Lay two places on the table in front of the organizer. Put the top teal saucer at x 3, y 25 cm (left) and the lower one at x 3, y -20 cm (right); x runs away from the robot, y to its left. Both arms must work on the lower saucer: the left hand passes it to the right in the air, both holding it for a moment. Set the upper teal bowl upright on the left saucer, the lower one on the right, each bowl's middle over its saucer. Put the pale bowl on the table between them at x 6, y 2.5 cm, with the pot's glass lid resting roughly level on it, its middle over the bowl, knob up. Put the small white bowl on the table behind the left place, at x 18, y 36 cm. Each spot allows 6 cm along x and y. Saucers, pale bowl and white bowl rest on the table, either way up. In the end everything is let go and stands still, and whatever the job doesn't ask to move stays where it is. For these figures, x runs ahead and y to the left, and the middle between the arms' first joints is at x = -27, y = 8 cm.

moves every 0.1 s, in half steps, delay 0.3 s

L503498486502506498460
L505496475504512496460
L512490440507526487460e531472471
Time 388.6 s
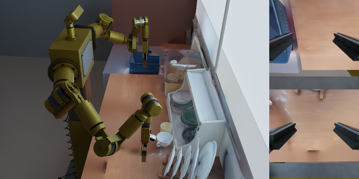C534 R510794526499600501489501401091e471743496 L517792765501600500491500400092e494745801

L519486412510538483466e545462451
L526480397512548479483
L528476379512552477494
L526478377512554477500e546458401
L526480379512554477500e537454412
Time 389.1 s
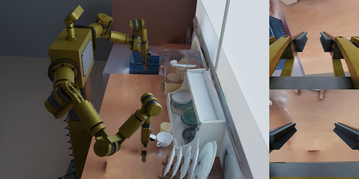C534 R510794526499600501489501401091e471743496 L521788744516599506461512409027e502739788

L532482396514552476500
L530486400514554476500
L529490411512554479500e499508436
L526496417512554481500
L529500427512552481500
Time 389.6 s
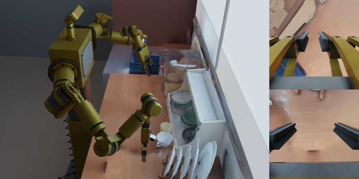C534 R510794526499600501489501401091e471743496 L529784717538593504429532437027e510733768

L527502431512552483500
L530502437512550483500
L534500438512550481500e495512509
L541508454510548481500e491520533
L541520466509546485500
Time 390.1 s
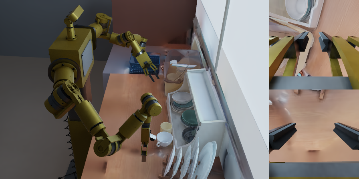C534 R510794526499600501489501401091e471743496 L537783696552585490415550484027e509735762

L551532491509542487500
L559538506509540489500
L562544518507536489500e469526594
L562542520505534489500e465528586
L542538520506522495500
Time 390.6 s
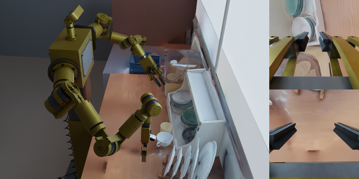C534 R510794526499600501489501401091e471743496 L549787685555578469427563527027e507737774

L530526517504512498500
L515512509502506498500
L505506510
L500502504
hold
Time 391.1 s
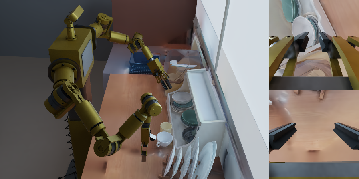C534 R510794526499600501489501401091e471743496 L559794687552576461438566543027e502740789

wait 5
L508508497
L516514494
L529530489500500502500
L541544484498502504500
L533540485
L523530490e498518480
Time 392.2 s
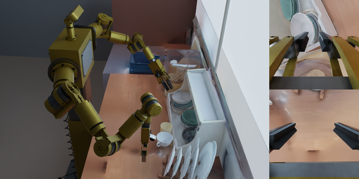C534 R510794526499600501489501401091e471743496 L563797686552576461438565543027e502741788

L513522489e498516482
L507518489
L504510496
hold
hold
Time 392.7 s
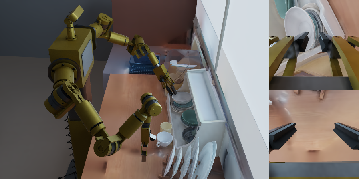C534 R510794526499600501489501401091e471743496 L569805683551576460437565543027e502743785

hold
L500500500500500500473
L500498500500500500473
L500500500500500500485
hold
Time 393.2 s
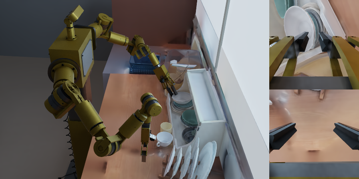C534 R510794526499600501489501401091e471743496 L569805683551576460437565543015e502744785

hold
hold
L498484500
L496470500
L482452504500506500498
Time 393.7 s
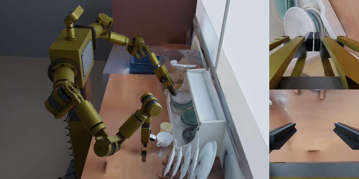C534 R510794526499600501489501401091e471743496 L569805682551576460437565543002e502743785

L469438507500514498498
L446454518500530498498
L426478528500542500498
L415492549500548500498
L406496560500552500498
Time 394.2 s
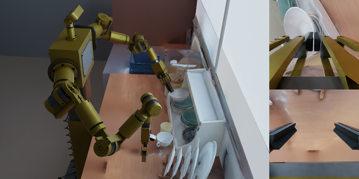C534 R510794526499600501489501401091e471743496 L559796683544577454444564553002e500739793

L416510585500544500498e428480606
L428522602500538500498e418482599
L441540615500526504498
L460546623500514502498
L478562603502508502498
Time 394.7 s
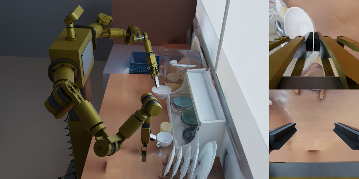C534 R510794526499600501489501401091e471743496 L534796699518576438476565572002e487732816

L490576581502504504498
L497562547
L500546524
L499532508e494518499
L498528502e494520497
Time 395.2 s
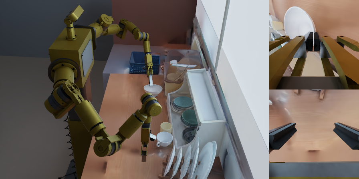C534 R510794526499600501489501401091e471743496 L528811721511577437482564574002e473728830

L496516496
L496504498
hold
hold
hold
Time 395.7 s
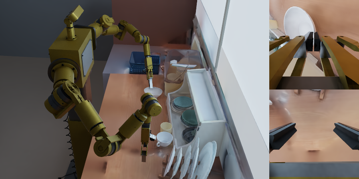C534 R510794526499600501489501401091e471743496 L528816722511577437481564574002e472730830

hold
L500500500500500498528
L502500500500500498528
L500500500500500500521
L500500500
hold
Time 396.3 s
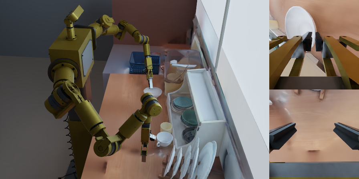C534 R510794526499600501489501401091e471743496 L528816721511576436482565574025e471730830

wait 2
L499488510
L496478521
L500458524502498500500
L503444526502494500500
L519444486502488498500
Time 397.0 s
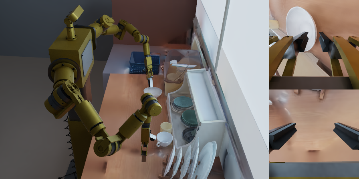C534 R510794526499600501489501401091e471743496 L528813723511576436482565574028e471729831

L527452449504482500500
L533448406502480498500
L540444385502478498500
L554448378502476498500e601562389
L566452377502474496500e605554367
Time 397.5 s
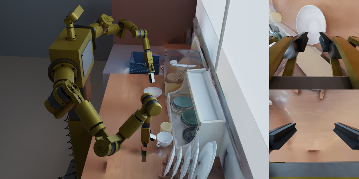C534 R510794526499600501489501401091e471743496 L533801717520579442468562572028e476729826

L579474387502474498500
L597490404504474500500
L606498417504472500500
L608500420504470500500
L591514430504476500500
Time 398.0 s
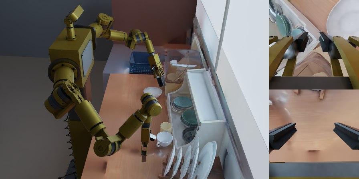C534 R510794526499600501489501401091e471743496 L554794692535581453449558563028e498738798

L578524434502484500500
L548528457502492500500
L521526474
L507516489
L502504498
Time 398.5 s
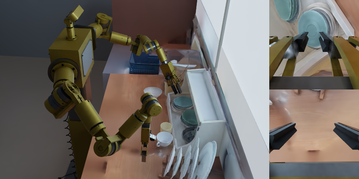C534 R510794526499600501489501401091e471743496 L577799677543583464437556553028e508737773

hold
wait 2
L506508495
L511516491
L520534480498498502500
L529548473
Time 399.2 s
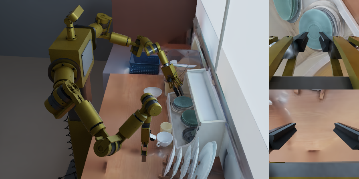C534 R510794526499600501489501401091e471743496 L579801675544582464437557553028e508737768

L522540478
L512526485
L503514494
L496510500
L494510505
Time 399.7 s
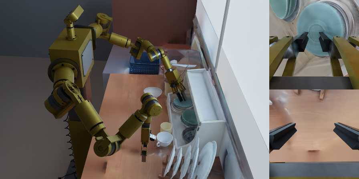C534 R510794526499600501489501401091e471743496 L585810671544582464436557552028e508739763

L493510507
L493510507
L493510507
L491508509
L487506513
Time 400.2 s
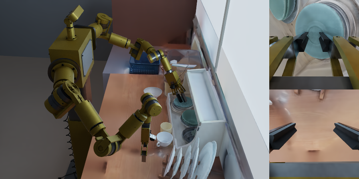C534 R510794526499600501489501401091e471743496 L584811670544582463437558552028e507740764

L488506515
L488506515
L493492509
L497480506
L487480513503500506500
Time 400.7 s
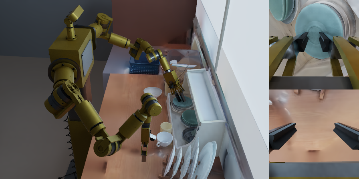C534 R510794526499600501489501401091e471743496 L581811672544582463437558552028e507741766

L478484520505500508500
L463488534511500511500
L446498546514500517500
L461496532509500511500
L478496520507500507500
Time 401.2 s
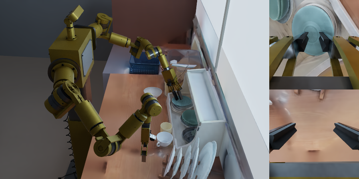C534 R510794526499600501489501401091e471743496 L574810679537587468433549556028e508739768

L489498509
hold
hold
hold
L504502500502500502500
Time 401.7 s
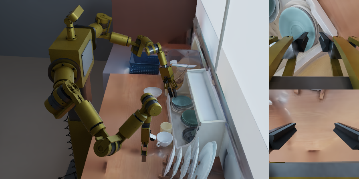C534 R510794526499600501489501401091e471743496 L568810684531591474430541558028e509736768

L506506497505500506500
L506512495
L507516493502500502500
L506522495
L505522491
L505520493
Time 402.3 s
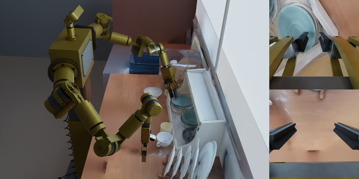C534 R510794526499600501489501401091e471743496 L570812684529593476428538559028e509735765

L502514496
L502508498498500496500
L504504498495500492500
L504506498491500491500
L506506497489500487500
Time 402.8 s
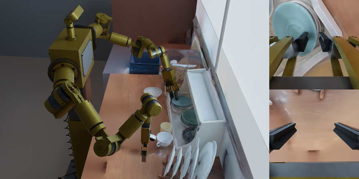C534 R510794526499600501489501401091e471743496 L571815682530592475429539559028e509737764

L504508502491500489500
L500508502493500493500
L500508502
L498508502
hold
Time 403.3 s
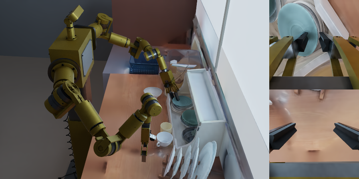C534 R510794526499600501489501401091e471743496 L573816681539586468434551555028e506742771

hold
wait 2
L500502500500502500471
L500504500500502500471
L500502500500500500477
L498502500500500500478
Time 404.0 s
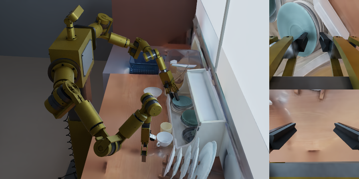C534 R510794526499600501489501401091e471743496 L573816680540585466434552555024e505743772

L500502500500500500478
hold
hold
hold
L500492500498500498490
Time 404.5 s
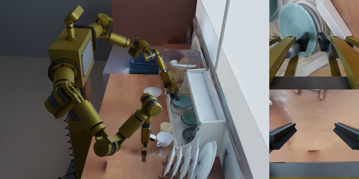C534 R510794526499600501489501401091e471743496 L573816680540585466435552555023e505743773

L500484500495500494490
L502470498493500489490
L504460498488500485481
L506444495484498482484
L508434495484494480487
L498422502484494478490
L489414507481496476493
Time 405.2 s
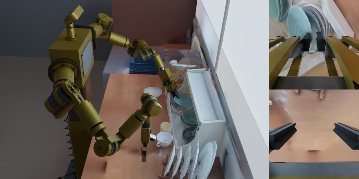C534 R510794526499600501489501401091e471743496 L574807679550577460440564549010e502746779

L487440509486498483500
L489466509493500491500
L494482505
L498496502
hold
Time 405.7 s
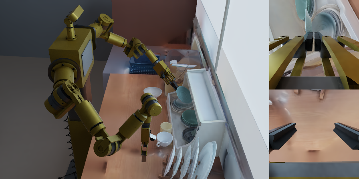C534 R510794526499600501489501401091e471743496 L573789680563561453451579537004e497750788

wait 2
L486498497498506500497
L471496495498514500497
L441494496498530498497
L415490493498544498497
L396494503498550498497
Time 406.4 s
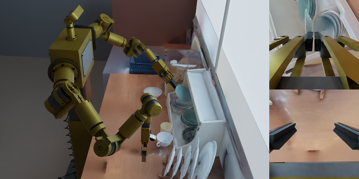C534 R510794526499600501489501401091e471743496 L569788679561560448454580539004e494748794

L386494506498554498497
L382506526498548498497
L385508540498542498497
L387528558500534500497
L396532567500526500497e437466567
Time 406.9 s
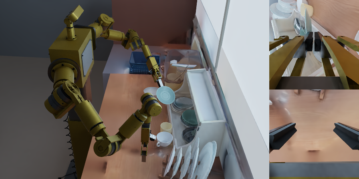C534 R510794526499600501489501401091e471743496 L538786677529557423480582553004e486739813

L395540573500522502497e424492558
L391542570500522504497
L405554558503516506497
L428558548504512504497
L456560527504506504497
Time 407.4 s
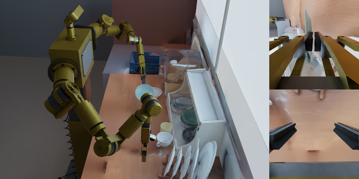C534 R510794526499600501489501401091e471743496 L508793692506556417498583555004e473731829

L485558510506500503497e491528495
L492552503e497536490
L492546497502500502497
L496554498506500501497
L498558498506502499497
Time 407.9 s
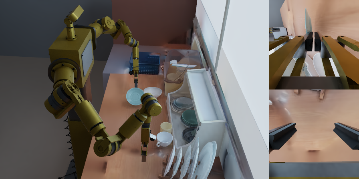C534 R510794526499600501489501401091e471743496 L499808699501559419500581559004e466732832

L496550498
L496540498504500502495
L498522498504500502494e495522492
L498506498e492516497
hold
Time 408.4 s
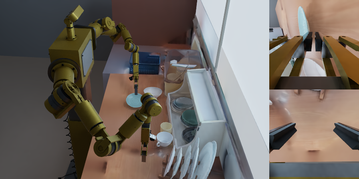C534 R510794526499600501489501401091e471743496 L499820698502562421500579562007e467738829

hold
hold
hold
L500500500500500500523
L500500500500500500523
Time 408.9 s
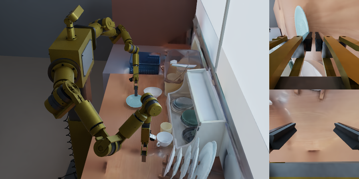C534 R510794526499600501489501401091e471743496 L499821698501562422500578562007e466740828

L500500500500500500519
hold
hold
hold
hold
L499492512
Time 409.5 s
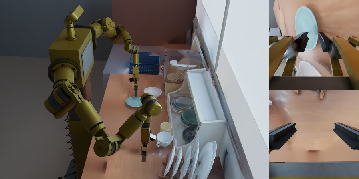C534 R510794526499600501489501401091e471743496 L499821698501562422500578562028e466739829

L499486526
L501466530
L503446526
L521432508502494500500
L539424490502490500500
L571428465504484500500e528530475
L597438446508476501500e553560446
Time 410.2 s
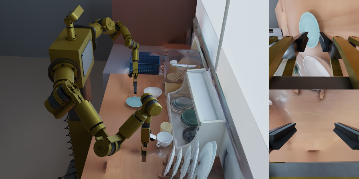C534 R510794526499600501489501401091e471743496 L499811703501563423496577563028e466735831

L603436427506474499500
L609434424506474499500
L613446428506470501500
L622456435508466501500
L623478447510464501500e582518379
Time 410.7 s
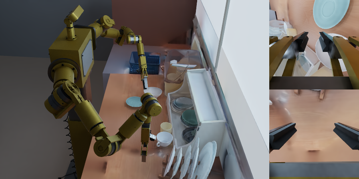C534 R510794526499600501489501401091e471743496 L523796692516570431478571567028e479741818

L628494457512462503500e570510376
L623508461513460507500
L627508465513458505500
L609520465510466503500
L591528465508474503500
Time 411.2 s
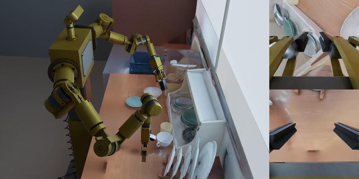C534 R510794526499600501489501401091e471743496 L557795683536579450449561561029e499745790

L553528472504486502500
L524524477
L509516491
L502506500
hold
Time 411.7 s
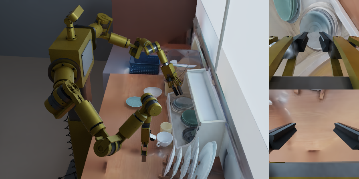C534 R510794526499600501489501401091e471743496 L578801676543582463436557552029e506742769

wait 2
L505508493
L511516489
L520532482
L527544473502500502500
L522536478
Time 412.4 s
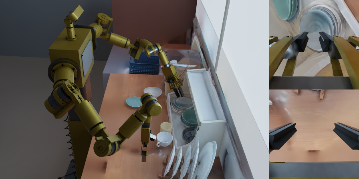C534 R510794526499600501489501401091e471743496 L580803675543582463436557552029e506742766

L512524483
L503514494
L496508502
L495506507
L493510507
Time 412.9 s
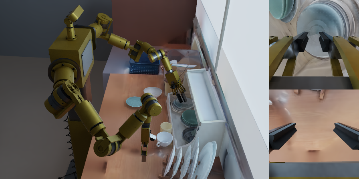C534 R510794526499600501489501401091e471743496 L584811671543583464436556553029e506743761

L493510507
L495508507
L491506509
L487504509
L487504511
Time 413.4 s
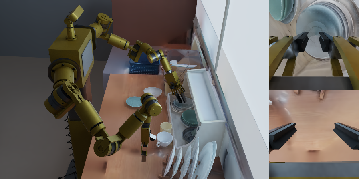C534 R510794526499600501489501401091e471743496 L583812671543582463437557553029e505744762

L487504511
L493492509
L498480504
L489478511502498504500
L478482518507498507500
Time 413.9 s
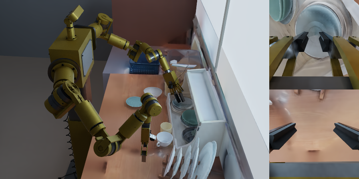C534 R510794526499600501489501401091e471743496 L580812673543583464437556553029e505745765

L461490532511500513500
L448494544514500519500
L462494536511500513500
L478492520507500507500
L489496509
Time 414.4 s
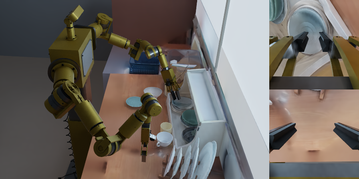C534 R510794526499600501489501401091e471743496 L570811681533590472430543557029e506742765

hold
hold
hold
L506508499
L512518501
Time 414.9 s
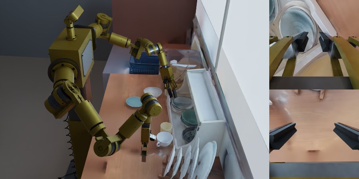C534 R510794526499600501489501401091e471743496 L567810684530592475429539559029e507740765

L512528497
L511534493
L507528493
L504520496
L504510496495500494500
L505504493491500491500
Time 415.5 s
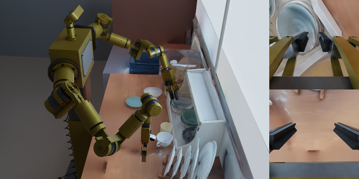C534 R510794526499600501489501401091e471743496 L571815683530592474429540558029e507741764

L506506499491500491500
L506506497493500491500
L502508502497500494500
L498508502
L498504500
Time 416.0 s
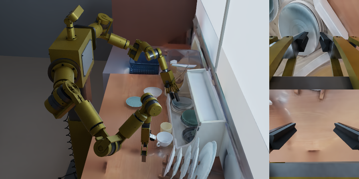C534 R510794526499600501489501401091e471743496 L573817681537588469433548556029e505745767

hold
hold
hold
L500504502498500502471
L500506502498500502471
L500500500500500500483
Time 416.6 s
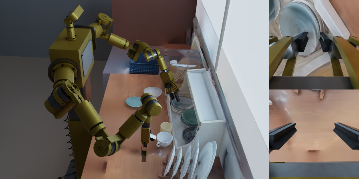C534 R510794526499600501489501401091e471743496 L573817681538587468433549556029e504746769

L500500500500500500484
L502504498498502500484
L500504502500500500485
hold
hold
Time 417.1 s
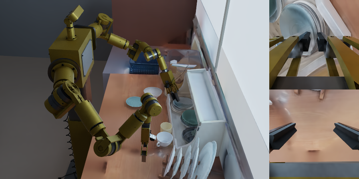C534 R510794526499600501489501401091e471743496 L573816680538586467434550555016e504746769

hold
L498502500500500500514
L500500500500500500511
L500500500500500500509
hold
hold
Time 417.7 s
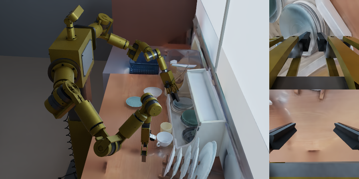C534 R510794526499600501489501401091e471743496 L573817680538587467433550555025e504746769

hold
L502502500
L504506498502500500500
L504508498
L506506497502500500500
L504506500
L504506500
L504506500
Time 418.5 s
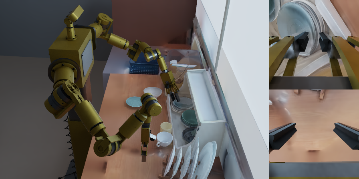C534 R510794526499600501489501401091e471743496 L574817680538587468433549555027e504746768

L502506500
L502506500
L502506500
L502506500
L502506500
L502506500
L502506500
L502506500
L502506500
L502506500
L504508498500500500473
L506510497500500502473
L500500500500500500484
L500500500500500500485
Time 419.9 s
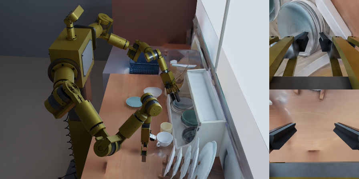C534 R510794526499600501489501401091e471743496 L574817680538587468433550555016e504746768

L495506507500502502486
L495500507
L493494509
L495494507
hold
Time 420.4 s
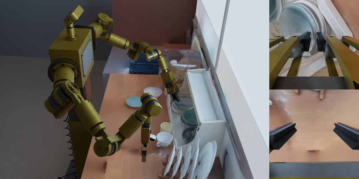C534 R510794526499600501489501401091e471743496 L574816680538587467433550556014e504746768

hold
hold
L500498504
L496492504502500498490
L493492507
L489496507
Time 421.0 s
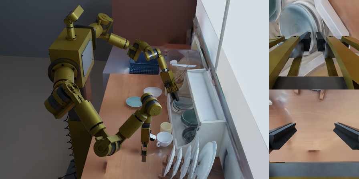C534 R510794526499600501489501401091e471743496 L573816681537587468433549556013e504746770

L489498511
L489500511
L495500507
hold
hold
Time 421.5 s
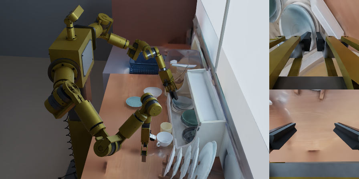C534 R510794526499600501489501401091e471743496 L570814683538587468434550556012e504746772

hold
L504502496498498500514
L509504491498498500513
L509508491500500500511
L507512491
L505512493
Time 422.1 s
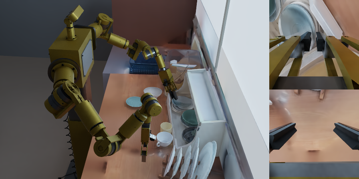C534 R510794526499600501489501401091e471743496 L571815682538586468433550555021e503746772

L504510496
L500506498
hold
hold
hold
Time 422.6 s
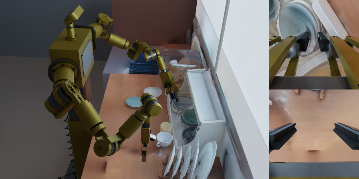C534 R510794526499600501489501401091e471743496 L572817681538587468433550555022e503747770

L500502502500500502477
L500502502500502502477
L500500502500502500479
L500502502500500500479
L500502502500500500479
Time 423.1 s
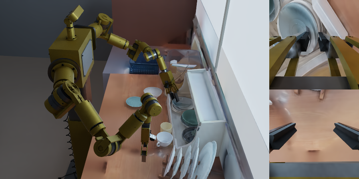C534 R510794526499600501489501401091e471743496 L573817681538587468433550555022e503747770

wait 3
L500496500498500498490
L500492500497500494490
L500486502495500492490
L500482500491500491481
L504470500489500487483
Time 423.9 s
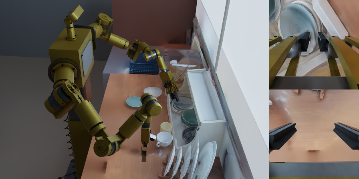C534 R510794526499600501489501401091e471743496 L573816681539586467434552555019e502748772

L504460498486498485485
L504444496484496482487
L504432498484494480490
L496428504484496480493
L487424509484498480495
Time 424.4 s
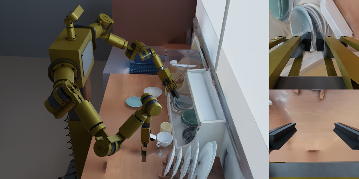C534 R510794526499600501489501401091e471743496 L574806680551575459441566547008e498752780

L487446511488498485500
L491468507493498491500
L496486504
hold
hold
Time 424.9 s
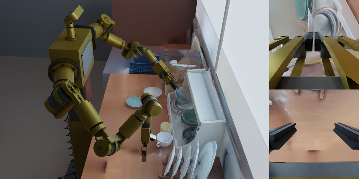C534 R510794526499600501489501401091e471743496 L572790682564560452452580536004e493756788

hold
hold
R499496510506500499460 L489494489498504498497
R498490522514500499460 L476490480496510496497
R497478547530502495460 L450482459491518491497
R495472567544502494479e465500455 L428472443487524487497
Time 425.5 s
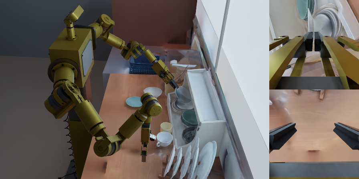C534 R510793527499600503490503401081e469743494 L571789681564559451453580536004e491757789

R492468577552502495495e450508447 L408476431485530488497
R487464574552502495500 L400478424484530486497
R490466581556502494500 L397486422485526488497
R489468584558502494500 L395490416485524489497
R489474584558502496500 L394496412485520491497
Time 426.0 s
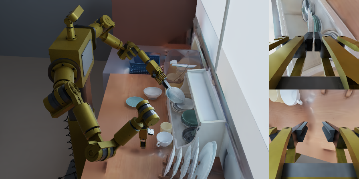C534 R509784546505590543491543410039e462748489 L553780665557544430472590533004e483763792

R491480585558502496500 L394498410485518493497
R495482587558502496500 L392500409485516495497
R497486585558502496500 L394500408485514495497
R498488579556502496500 L401500416486514497497
R499492570550502497500 L410500423488514497497
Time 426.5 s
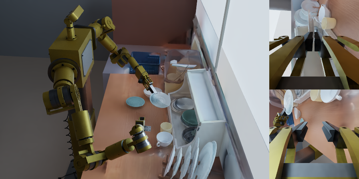C534 R508775570511554584495584446039e449767496 L526777642547528416487596524004e470774785

R499494548534502500500 L438502448492508497497
R499496530522502502500 L462502468496504498497
R499500514510500499500 L482502484e497502492
R498500504 L493498495
hold
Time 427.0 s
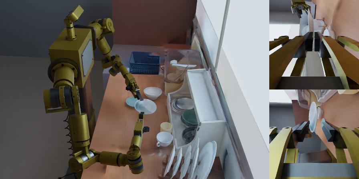C534 R509772584514519597498598481039e439781512 L507777625539518410493598517004e459783775

hold
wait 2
R498508504506500501500
R499516508514500503500
R495534515529502507500
R494546521539502508500
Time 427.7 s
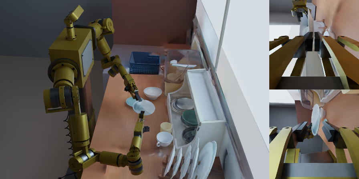C534 R509773585514516598499599484039e437782515 L506777625539518410493598516004e458783774

R493544527537502510500
R497536528531502509500
R502516536519500504500
R506500544506500503500
R506494536
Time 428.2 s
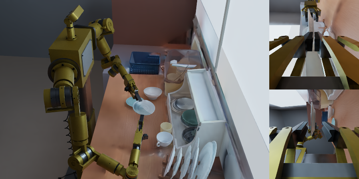C534 R507784590515488598494599513039e433786524 L506777625539518410493598516004e458783774

R503494526
R501496514
R498498504
hold
hold
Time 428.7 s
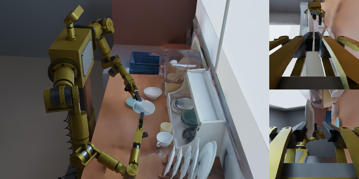C534 R508783598515485598493598516039e433787530 L506777625539518410493598516004e458783774

hold
R500500500500500500460
R500500500500500500460
R500500500500500500474
R500500500500500500493
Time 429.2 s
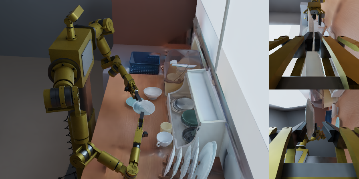C534 R508783598515485598493598516026e433787530 L506777625539518410493598516004e458783774

hold
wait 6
L500500500500500500529
L500500500500500500529
L500500500500500500522
L500502500500500500505
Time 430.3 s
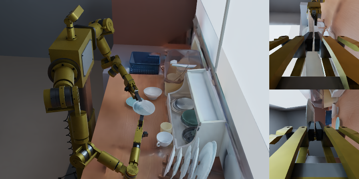C534 R508783598515485598493598516004e433787530 L506777625539518409493598516009e458783774

L500502500
L500500500
hold
L495498515
L491496527
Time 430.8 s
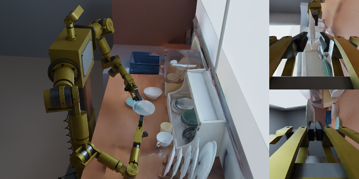C534 R508783598515485598493598516004e433787530 L506777624538518409493598516031e458783775

R495508490496500498497 L498500536502498502500
R488514479492500499497 L508500541504496504500
R471528453480498500497 L546506539511494509500
R457542432470498499497 L580512536515490512500
R449554415462500498497 L607506539517486512500
R442562405458498498497 L617508542520482514500
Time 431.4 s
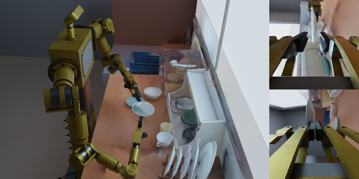C534 R505785594514492599493599509004e430787525 L508778633540524411487597520031e463780780

R440564404458498498497 L626504533522478516500
R440562404460498500497 L627506523524476518500e605430445
R452568425464498500497 L627504505528472519500
R468574447470500501497 L628508493530468521500
R481558474482500502497 L618502474528468521500
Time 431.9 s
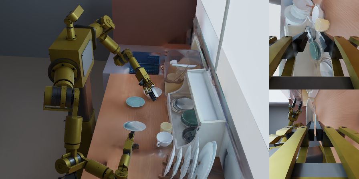C534 R491800570513527595495596473004e419784508 L539784644548549427465587535031e485766772

R493542491490500501497 L613508468530466521500
R498542498490500501497 L593520462522476514500
R498546500488500503497 L570532455511488509500
R498542502488500503496 L543534471507494505500
R498534502490500501495 L522522484
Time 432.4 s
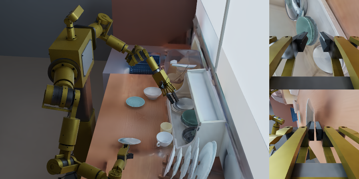C534 R487815563513544589495590457004e413782502 L569791640552575459438566542031e502745744

R498518500496500500494 L507512491
R498506500500500502493 L500504498
R500502500500498500493
hold
hold
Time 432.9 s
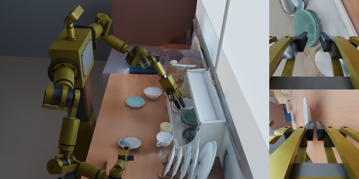C534 R487821563513549586494587451008e412783503 L576798637551578464434563542031e502740732

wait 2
R498500500500500500517 L508510495
R500500500500500500517 L513518491498500502500
R499498490500500500513 L517526486
R498492478 L520530484498500502500
R495484472 L515524488
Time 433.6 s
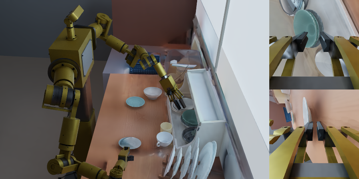C534 R487821563512549586494587451019e413782502 L577800636551578463434562542031e501739731

R497474470 L509516493
R500454478 L504508496
R499438488
R501454494
R501472494
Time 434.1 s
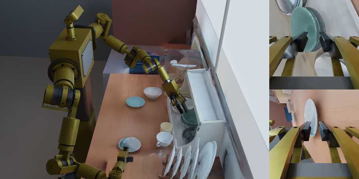C534 R486815557512549586493587451022e413781499 L580806633550578463433562541031e500739728

R502484498
R502496500 Le507492505
Le507492505
L504498504
hold
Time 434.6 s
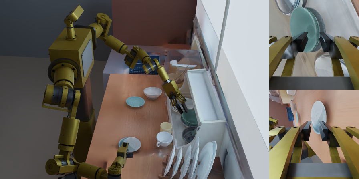C534 R486808556512550586494587451022e414779497 L580806632549578462433562541031e500739727

hold
hold
L500502500500500500469
L500500500500500500469
L500500500500500500482
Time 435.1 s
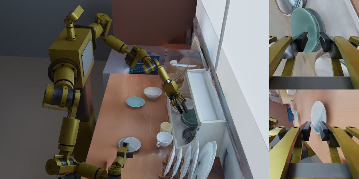C534 R486808556512550586494587451022e414779497 L580806633550578463434562542031e500738728

hold
hold
hold
hold
hold
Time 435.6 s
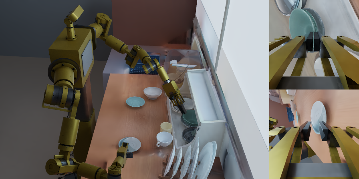C534 R486808556512550586494587451022e414779497 L580806633549578463433562542002e501738729

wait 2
L498484500
L498470502
L487450509
L476436521498500496498
R511494509498504502500 L452444545495510494498
R522490518498506502500 L431460567496520496498
R548478539498512500500 L421482591496532498498
R572468557496520502500 L420494601498542498498
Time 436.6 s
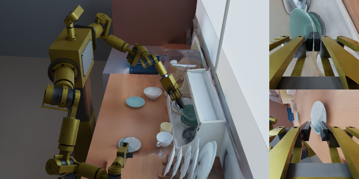C534 R486808557512550586492586450022e416780498 L573792637550576459437564543002e503738739

R586460572496522502500 L423500610498544498498
R595454579496524502500 L421498609498544498498e480500661
R597452581496524500500 L419502609500542500498e471490648
R597450582496524500500 L418504605500542500498
R597450584496526500500 L411510596500540500498
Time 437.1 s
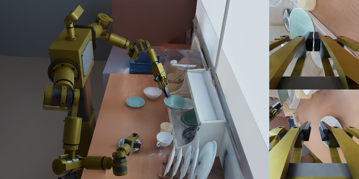C534 R505801571526555580478584450022e424782506 L549789660531575441460567563002e502745775

R599448584496526500500 L407514592500538500498
R599458586494534503500 L404516586500538500498
R600466590492542503500 L400520583502536502498
R584482590492546505500 L403526576502534502498e450502557
R571492587493550507500 L405528570500534502498e451508547
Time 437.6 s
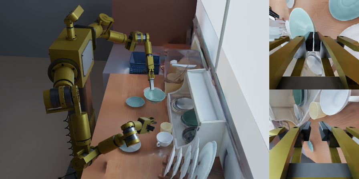C534 R533792591546561565459579455022e442782524 L522791684505574433491567573002e492743805

R563500586493550507500 L425548548500524502498
R557504589493550507500 L449568531500512502498
R551508583493548509500 L468560517500506504498
R547506584495542509500e524432616 L485546510
R551522563496530504500e535442563 L494532501
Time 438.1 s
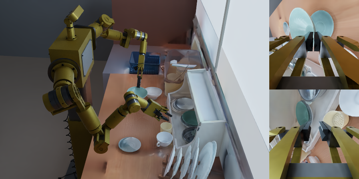C534 R554794608566570527434571476022e452776557 L501801698487574434511567573002e481743817

R557532544494518503500 L494528501e489520493
R542532520496508502500 L496516500e491518493
R524526514e524488483 L496504496
R512514503e520496478
R507502493
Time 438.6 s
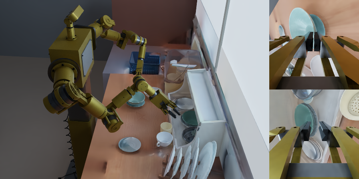C534 R567801621567574507426567492022e457764578 L499810699486574435510567574002e477746818

hold
hold
hold
hold
R512506501 L500500500500500500522
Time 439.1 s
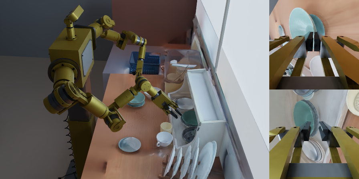C534 R569803621567574507426567493022e460762576 L499810699485574434510567574002e477747818

R524512504 L500500500500500500522
R532522503498500500500 L501490508500500500517
R536528502e533476487 L504482518
R526524501e530480481 L508460523
R519514492 L509440527
R510506497 L510450519
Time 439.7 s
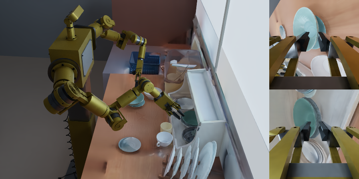C534 R575807623566574507426567492022e462760576 L499808700485574434510568573023e476746819

L509466509e502500500
L504482504e502506496
Re509494493 L502494498
Re509494493
R504498496
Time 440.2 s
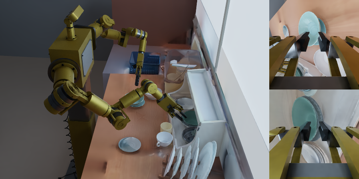C534 R578809622567574507426567491022e465758574 L501797704486574434510568573023e477743821

hold
hold
hold
hold
hold
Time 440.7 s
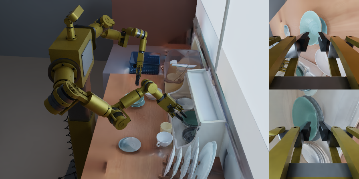C534 R578808622567574507427567491022e466758573 L501797704486574434510568573023e477743821

hold
R500500500500500500478
R500500500500500500478
R498502500500500500489
hold
hold
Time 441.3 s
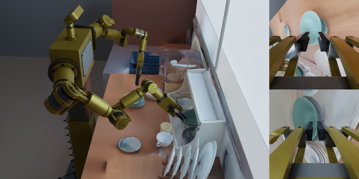C534 R578809622567574507426567492003e466758573 L501797704486574434510568573023e477743821

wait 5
R500484500
R498468500
R482442498 L511496493502496500500
R468420497 L525492485502492498500
R448430483500484496498e506520445 L555482464500482498500
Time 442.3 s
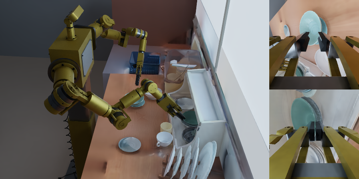C534 R577807622566575506426566491003e466759571 L501797704486574434510568573023e478743820

R430442467502468496498e504544403 L581474447500474500500
R435468434500456496498 L596466436502470498500
R434490424500448496498 L605462429502466496500e558516422
R437498412500448498498 L606466421499466494500e557518412
R434502410500448498498 L600472413500466498500
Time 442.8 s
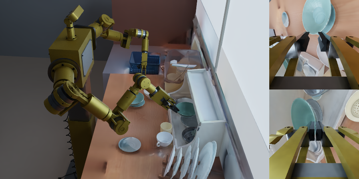C534 R561790618564573523431568474002e467762555 L517793695499575434493566575023e485745811

R434502408500448498498 L595490408502464498500
R432506408498446500498e474476342 L592502402502464496500
R426508405498448500498e467466357 L580518397502464498500
R419510400498448500498 L576528396502464498500
R409518401498450500498 L569532392502464498500
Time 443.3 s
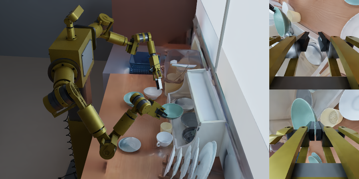C534 R540789600542572556457570443003e462766517 L546790675525577441467564569023e498747786

R404520403498454502498 L571534392502464500500
R400524408496456502498 L562540403502472500500
R400526410498458502498 L555540414502478498500
R401528416498460502498 L534536444500488500500
R405530419498462502498 L517526468
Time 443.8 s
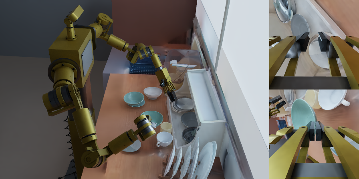C534 R514791577511572569492570429003e452759490 L569799650545577455445563554023e503748756

R426550443498474504498 L509514489
R448568465498486504498 L502504500
R468558485500492502498
R485544495
R494532501
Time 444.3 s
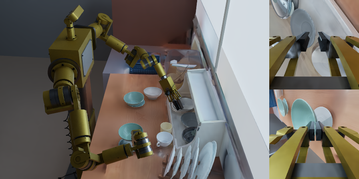C534 R492802560489572568514569429003e443756480 L574805642547577458442564551023e501747743

R496528500
R498514500
hold
hold
hold
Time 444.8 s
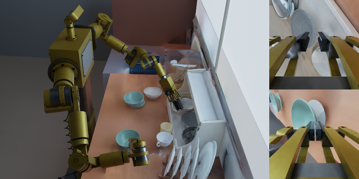C534 R490810560488572568513569429003e439759481 L574805642547577457442564551023e501747743

hold
R502500500500500500528 L507514493494500497500
R500500500500500500528 L513528489489498493500
R501490492500500500521 L519550490487498495500
R504482483500500500505 L524558481487500495500
R506462477 L519546490
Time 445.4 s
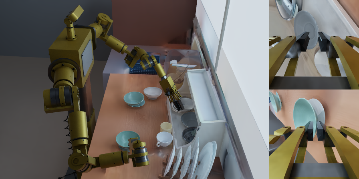C534 R490810560488572568513570429025e439758480 L576806640550573454444568548023e500749743

R505442471 L509530491
R506452477 L503510494
R507468487
R504486496
R502496498
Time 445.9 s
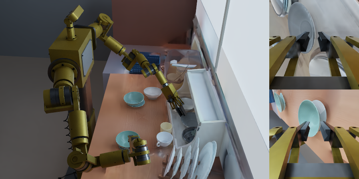C534 R491801555487572569513570429028e440754478 L581816637552570450446571544023e497754743

hold
hold
hold
hold
R500500500500500500523 L500500500500500500477
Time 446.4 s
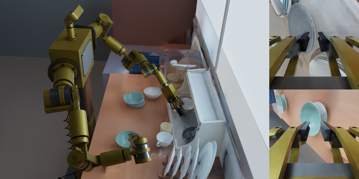C534 R491798554488572569513570430028e441753477 L580816637552570450446572544023e497754743

R500500500500500500523 L500500500500500500477
R502500500500500500514 L500500500500500500488
hold
hold
hold
hold
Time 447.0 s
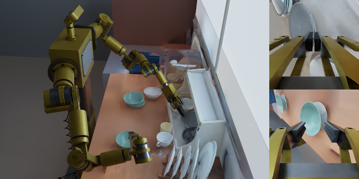C534 R491798554488572569513570430050e442753477 L581815637552569450445572543003e497754744

R513496507498502496500 L499496514
R526494513495504494500 L497490528
R553486531491506489500 L489472529
R579476548486508481500 L482454524
R599466560483510476500 L457430514498500498498
R609462567483512474500 L435414511496502498498
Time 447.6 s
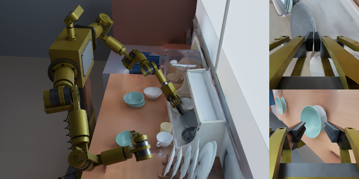C534 R497798557493575565513566426050e446752480 L578813641551570451446571545002e497755748

R614458571483510472500 L405440514496506498498
R614458571481510472500 L381466516498508498498
R619462562479512470500 L367488514498510500498
R622468554476514466500 L366498510498510500498e475532527
R625478543474518462500 L363508502498508502498e469532513
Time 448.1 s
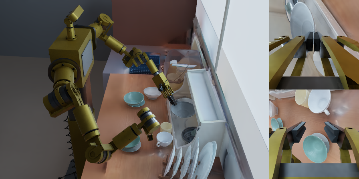C534 R526791572519585549515547413050e463750494 L558797645551569448449573546002e496758755

R626486533470518461500 L365512498498508502498
R623494526468518461500 L360516486498508502498
R621494524468518459500 L359522482500508502498
R607508519474516466500 L363526478498508502498
R591522523481510476500 L365528478498508502498
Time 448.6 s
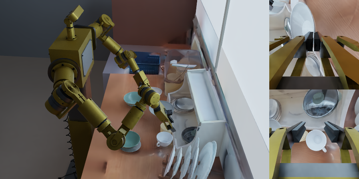C534 R562787578555581518508516402050e476748515 L523798646547568444453573549002e487767758

R558528514489504489500 L392552485500506502498
R527526509 L422570488e431542513
R512512503 L458566500e446532524
R502504500 L478552504
L494536503
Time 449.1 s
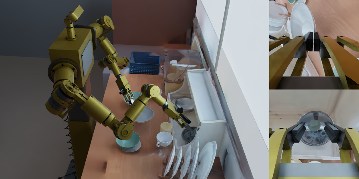C534 R583791581571571500500500400050e479751530 L494808641544567441457574552002e474776753

L500528502
L500516504
L500504502e489506507
Le490504503
hold
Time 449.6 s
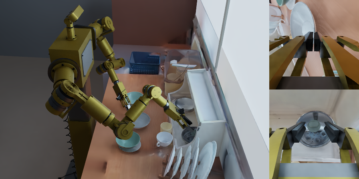C534 R583792581570571500500500400050e479751530 L492817641544567440456574551002e467780757

hold
hold
R510512501 L502500502500500500522
R522524504 L500500500500500500522
R533538505 L493490509500500500517
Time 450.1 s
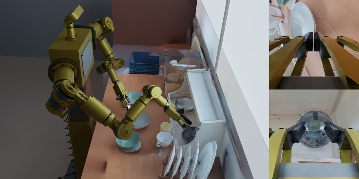C534 R583792581571571500500500400050e479751531 L492817641544567440456574551002e466781757

R539546504 L486478520
R528536501 L500460520498492502500e474510487
R516522500 L516448516498484502500e470510461
R508508501 L515454507498484502500
L514462499498488500500
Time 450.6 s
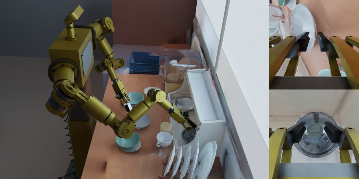C534 R591800582571571500501500400050e479751534 L491813645545568442455573551023e465781756

L508478495498494500500
L502490496e491502489
Le489502495
hold
hold
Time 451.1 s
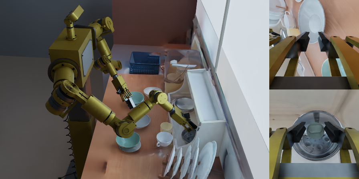C534 R592801582571571500501500400050e479751535 L494805646550568446450574546023e461782749

hold
hold
R500500500500502500460 L511494505
R500500500500502500460 L523488508502498500500
R496486502500500500461 L552474519502494500500
R494470499500500500466 L575458526500494502500e530488495
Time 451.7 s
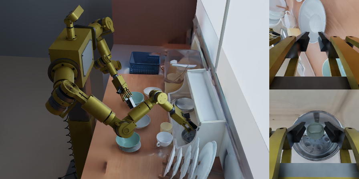C534 R592801582571571500500499400039e479751535 L494805646549568446450573546023e462782749

R468460503500500500466 L594446535500494502500e542480496
R443456508500502498466 L604442537500492502500
R412460521500496498490 L602442536500490500500
R389464534500492500490 L592446533500492500500
R384484548500484502490 L563462522
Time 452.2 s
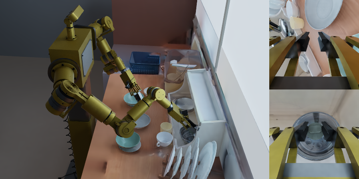C534 R585793583571571500499500400034e479751533 L514795654550570450446571545023e470778748

R384498562498476502490 L542474514
R386508564498476502490 L519488506e497500490
R386510568500474502490 L506496503e485508488
R387514572500474502490 L496502498
R389516574500476502490
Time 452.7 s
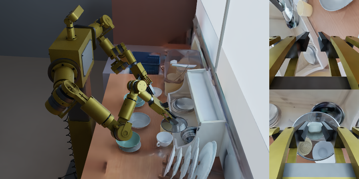C534 R555790596569572510515499401034e476755530 L529786660553570452445571544023e479773748

R387518578500478502490e516480516
R390518580500480502490e546436513
R401510575496478498490 Le484508486
R401508575498478498490 Le482508486
R418526563500484500490e511482547 L496502496
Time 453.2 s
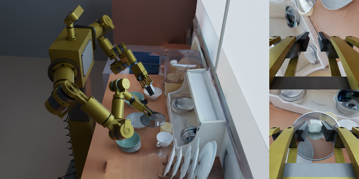C534 R523796616562575525536501407034e475755534 L529787660552570452445571543023e477773746

R442540546498488498490
R460544526
R479540510
R494532501e501498494
R498526498e507488493 Le487506489
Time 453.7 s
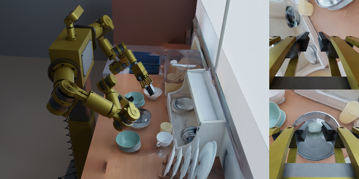C534 R504804630558575532548500412034e479749542 L529787660552570452444571543023e475774745

R504510500 Le489504489
R504502500 L496500498
hold
hold
hold
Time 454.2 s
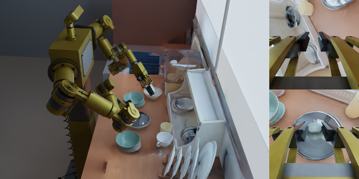C534 R503809630558575532548500412034e479751541 L529787660552570452444571543023e474775744

R502498500500500500521
R502500500500500500521
R502500500502500500518
R500500500500500500505
hold
hold
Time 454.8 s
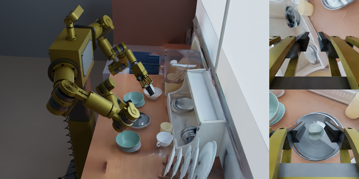C534 R503809630558575532548500412053e479750541 L528786660552570452445571543023e474775744

hold
R500488498
R500476498
R512456497
R521440494502498500500e533440491
R552436481502492498500e539422448
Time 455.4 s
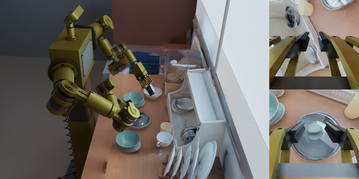C534 R503807629558575532548500412053e480747539 L529786660552570452445571543023e474775744

R583434465500488496500
R588440455500494498500
R582446455500496498500
R557464468
R538478478500500498500e502460466
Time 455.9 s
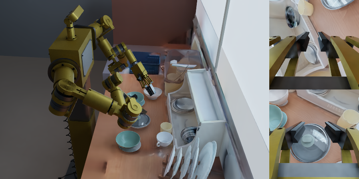C534 R515792625555575537556500417053e486734530 L529786660552570452445571543023e474775744

R515490492e502472482
R509494493
hold
hold
hold
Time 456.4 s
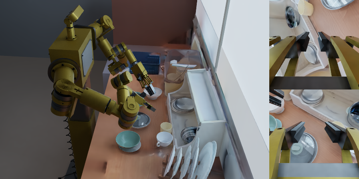C534 R524786621555574538557500418053e487725520 L529786660552570452445571543023e474775744

hold
hold
hold
hold
hold
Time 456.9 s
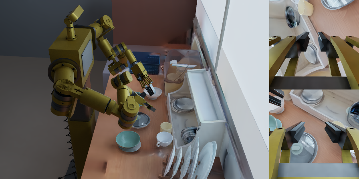C534 R524786621555574538557500418053e487725520 L529786660552570452445571543023e474775744

hold
hold
hold
hold
hold
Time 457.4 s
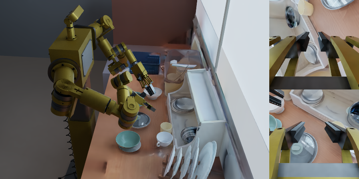C534 R524786621555574538557500418053e487725520 L529786660552570452445571543023e474775744

done
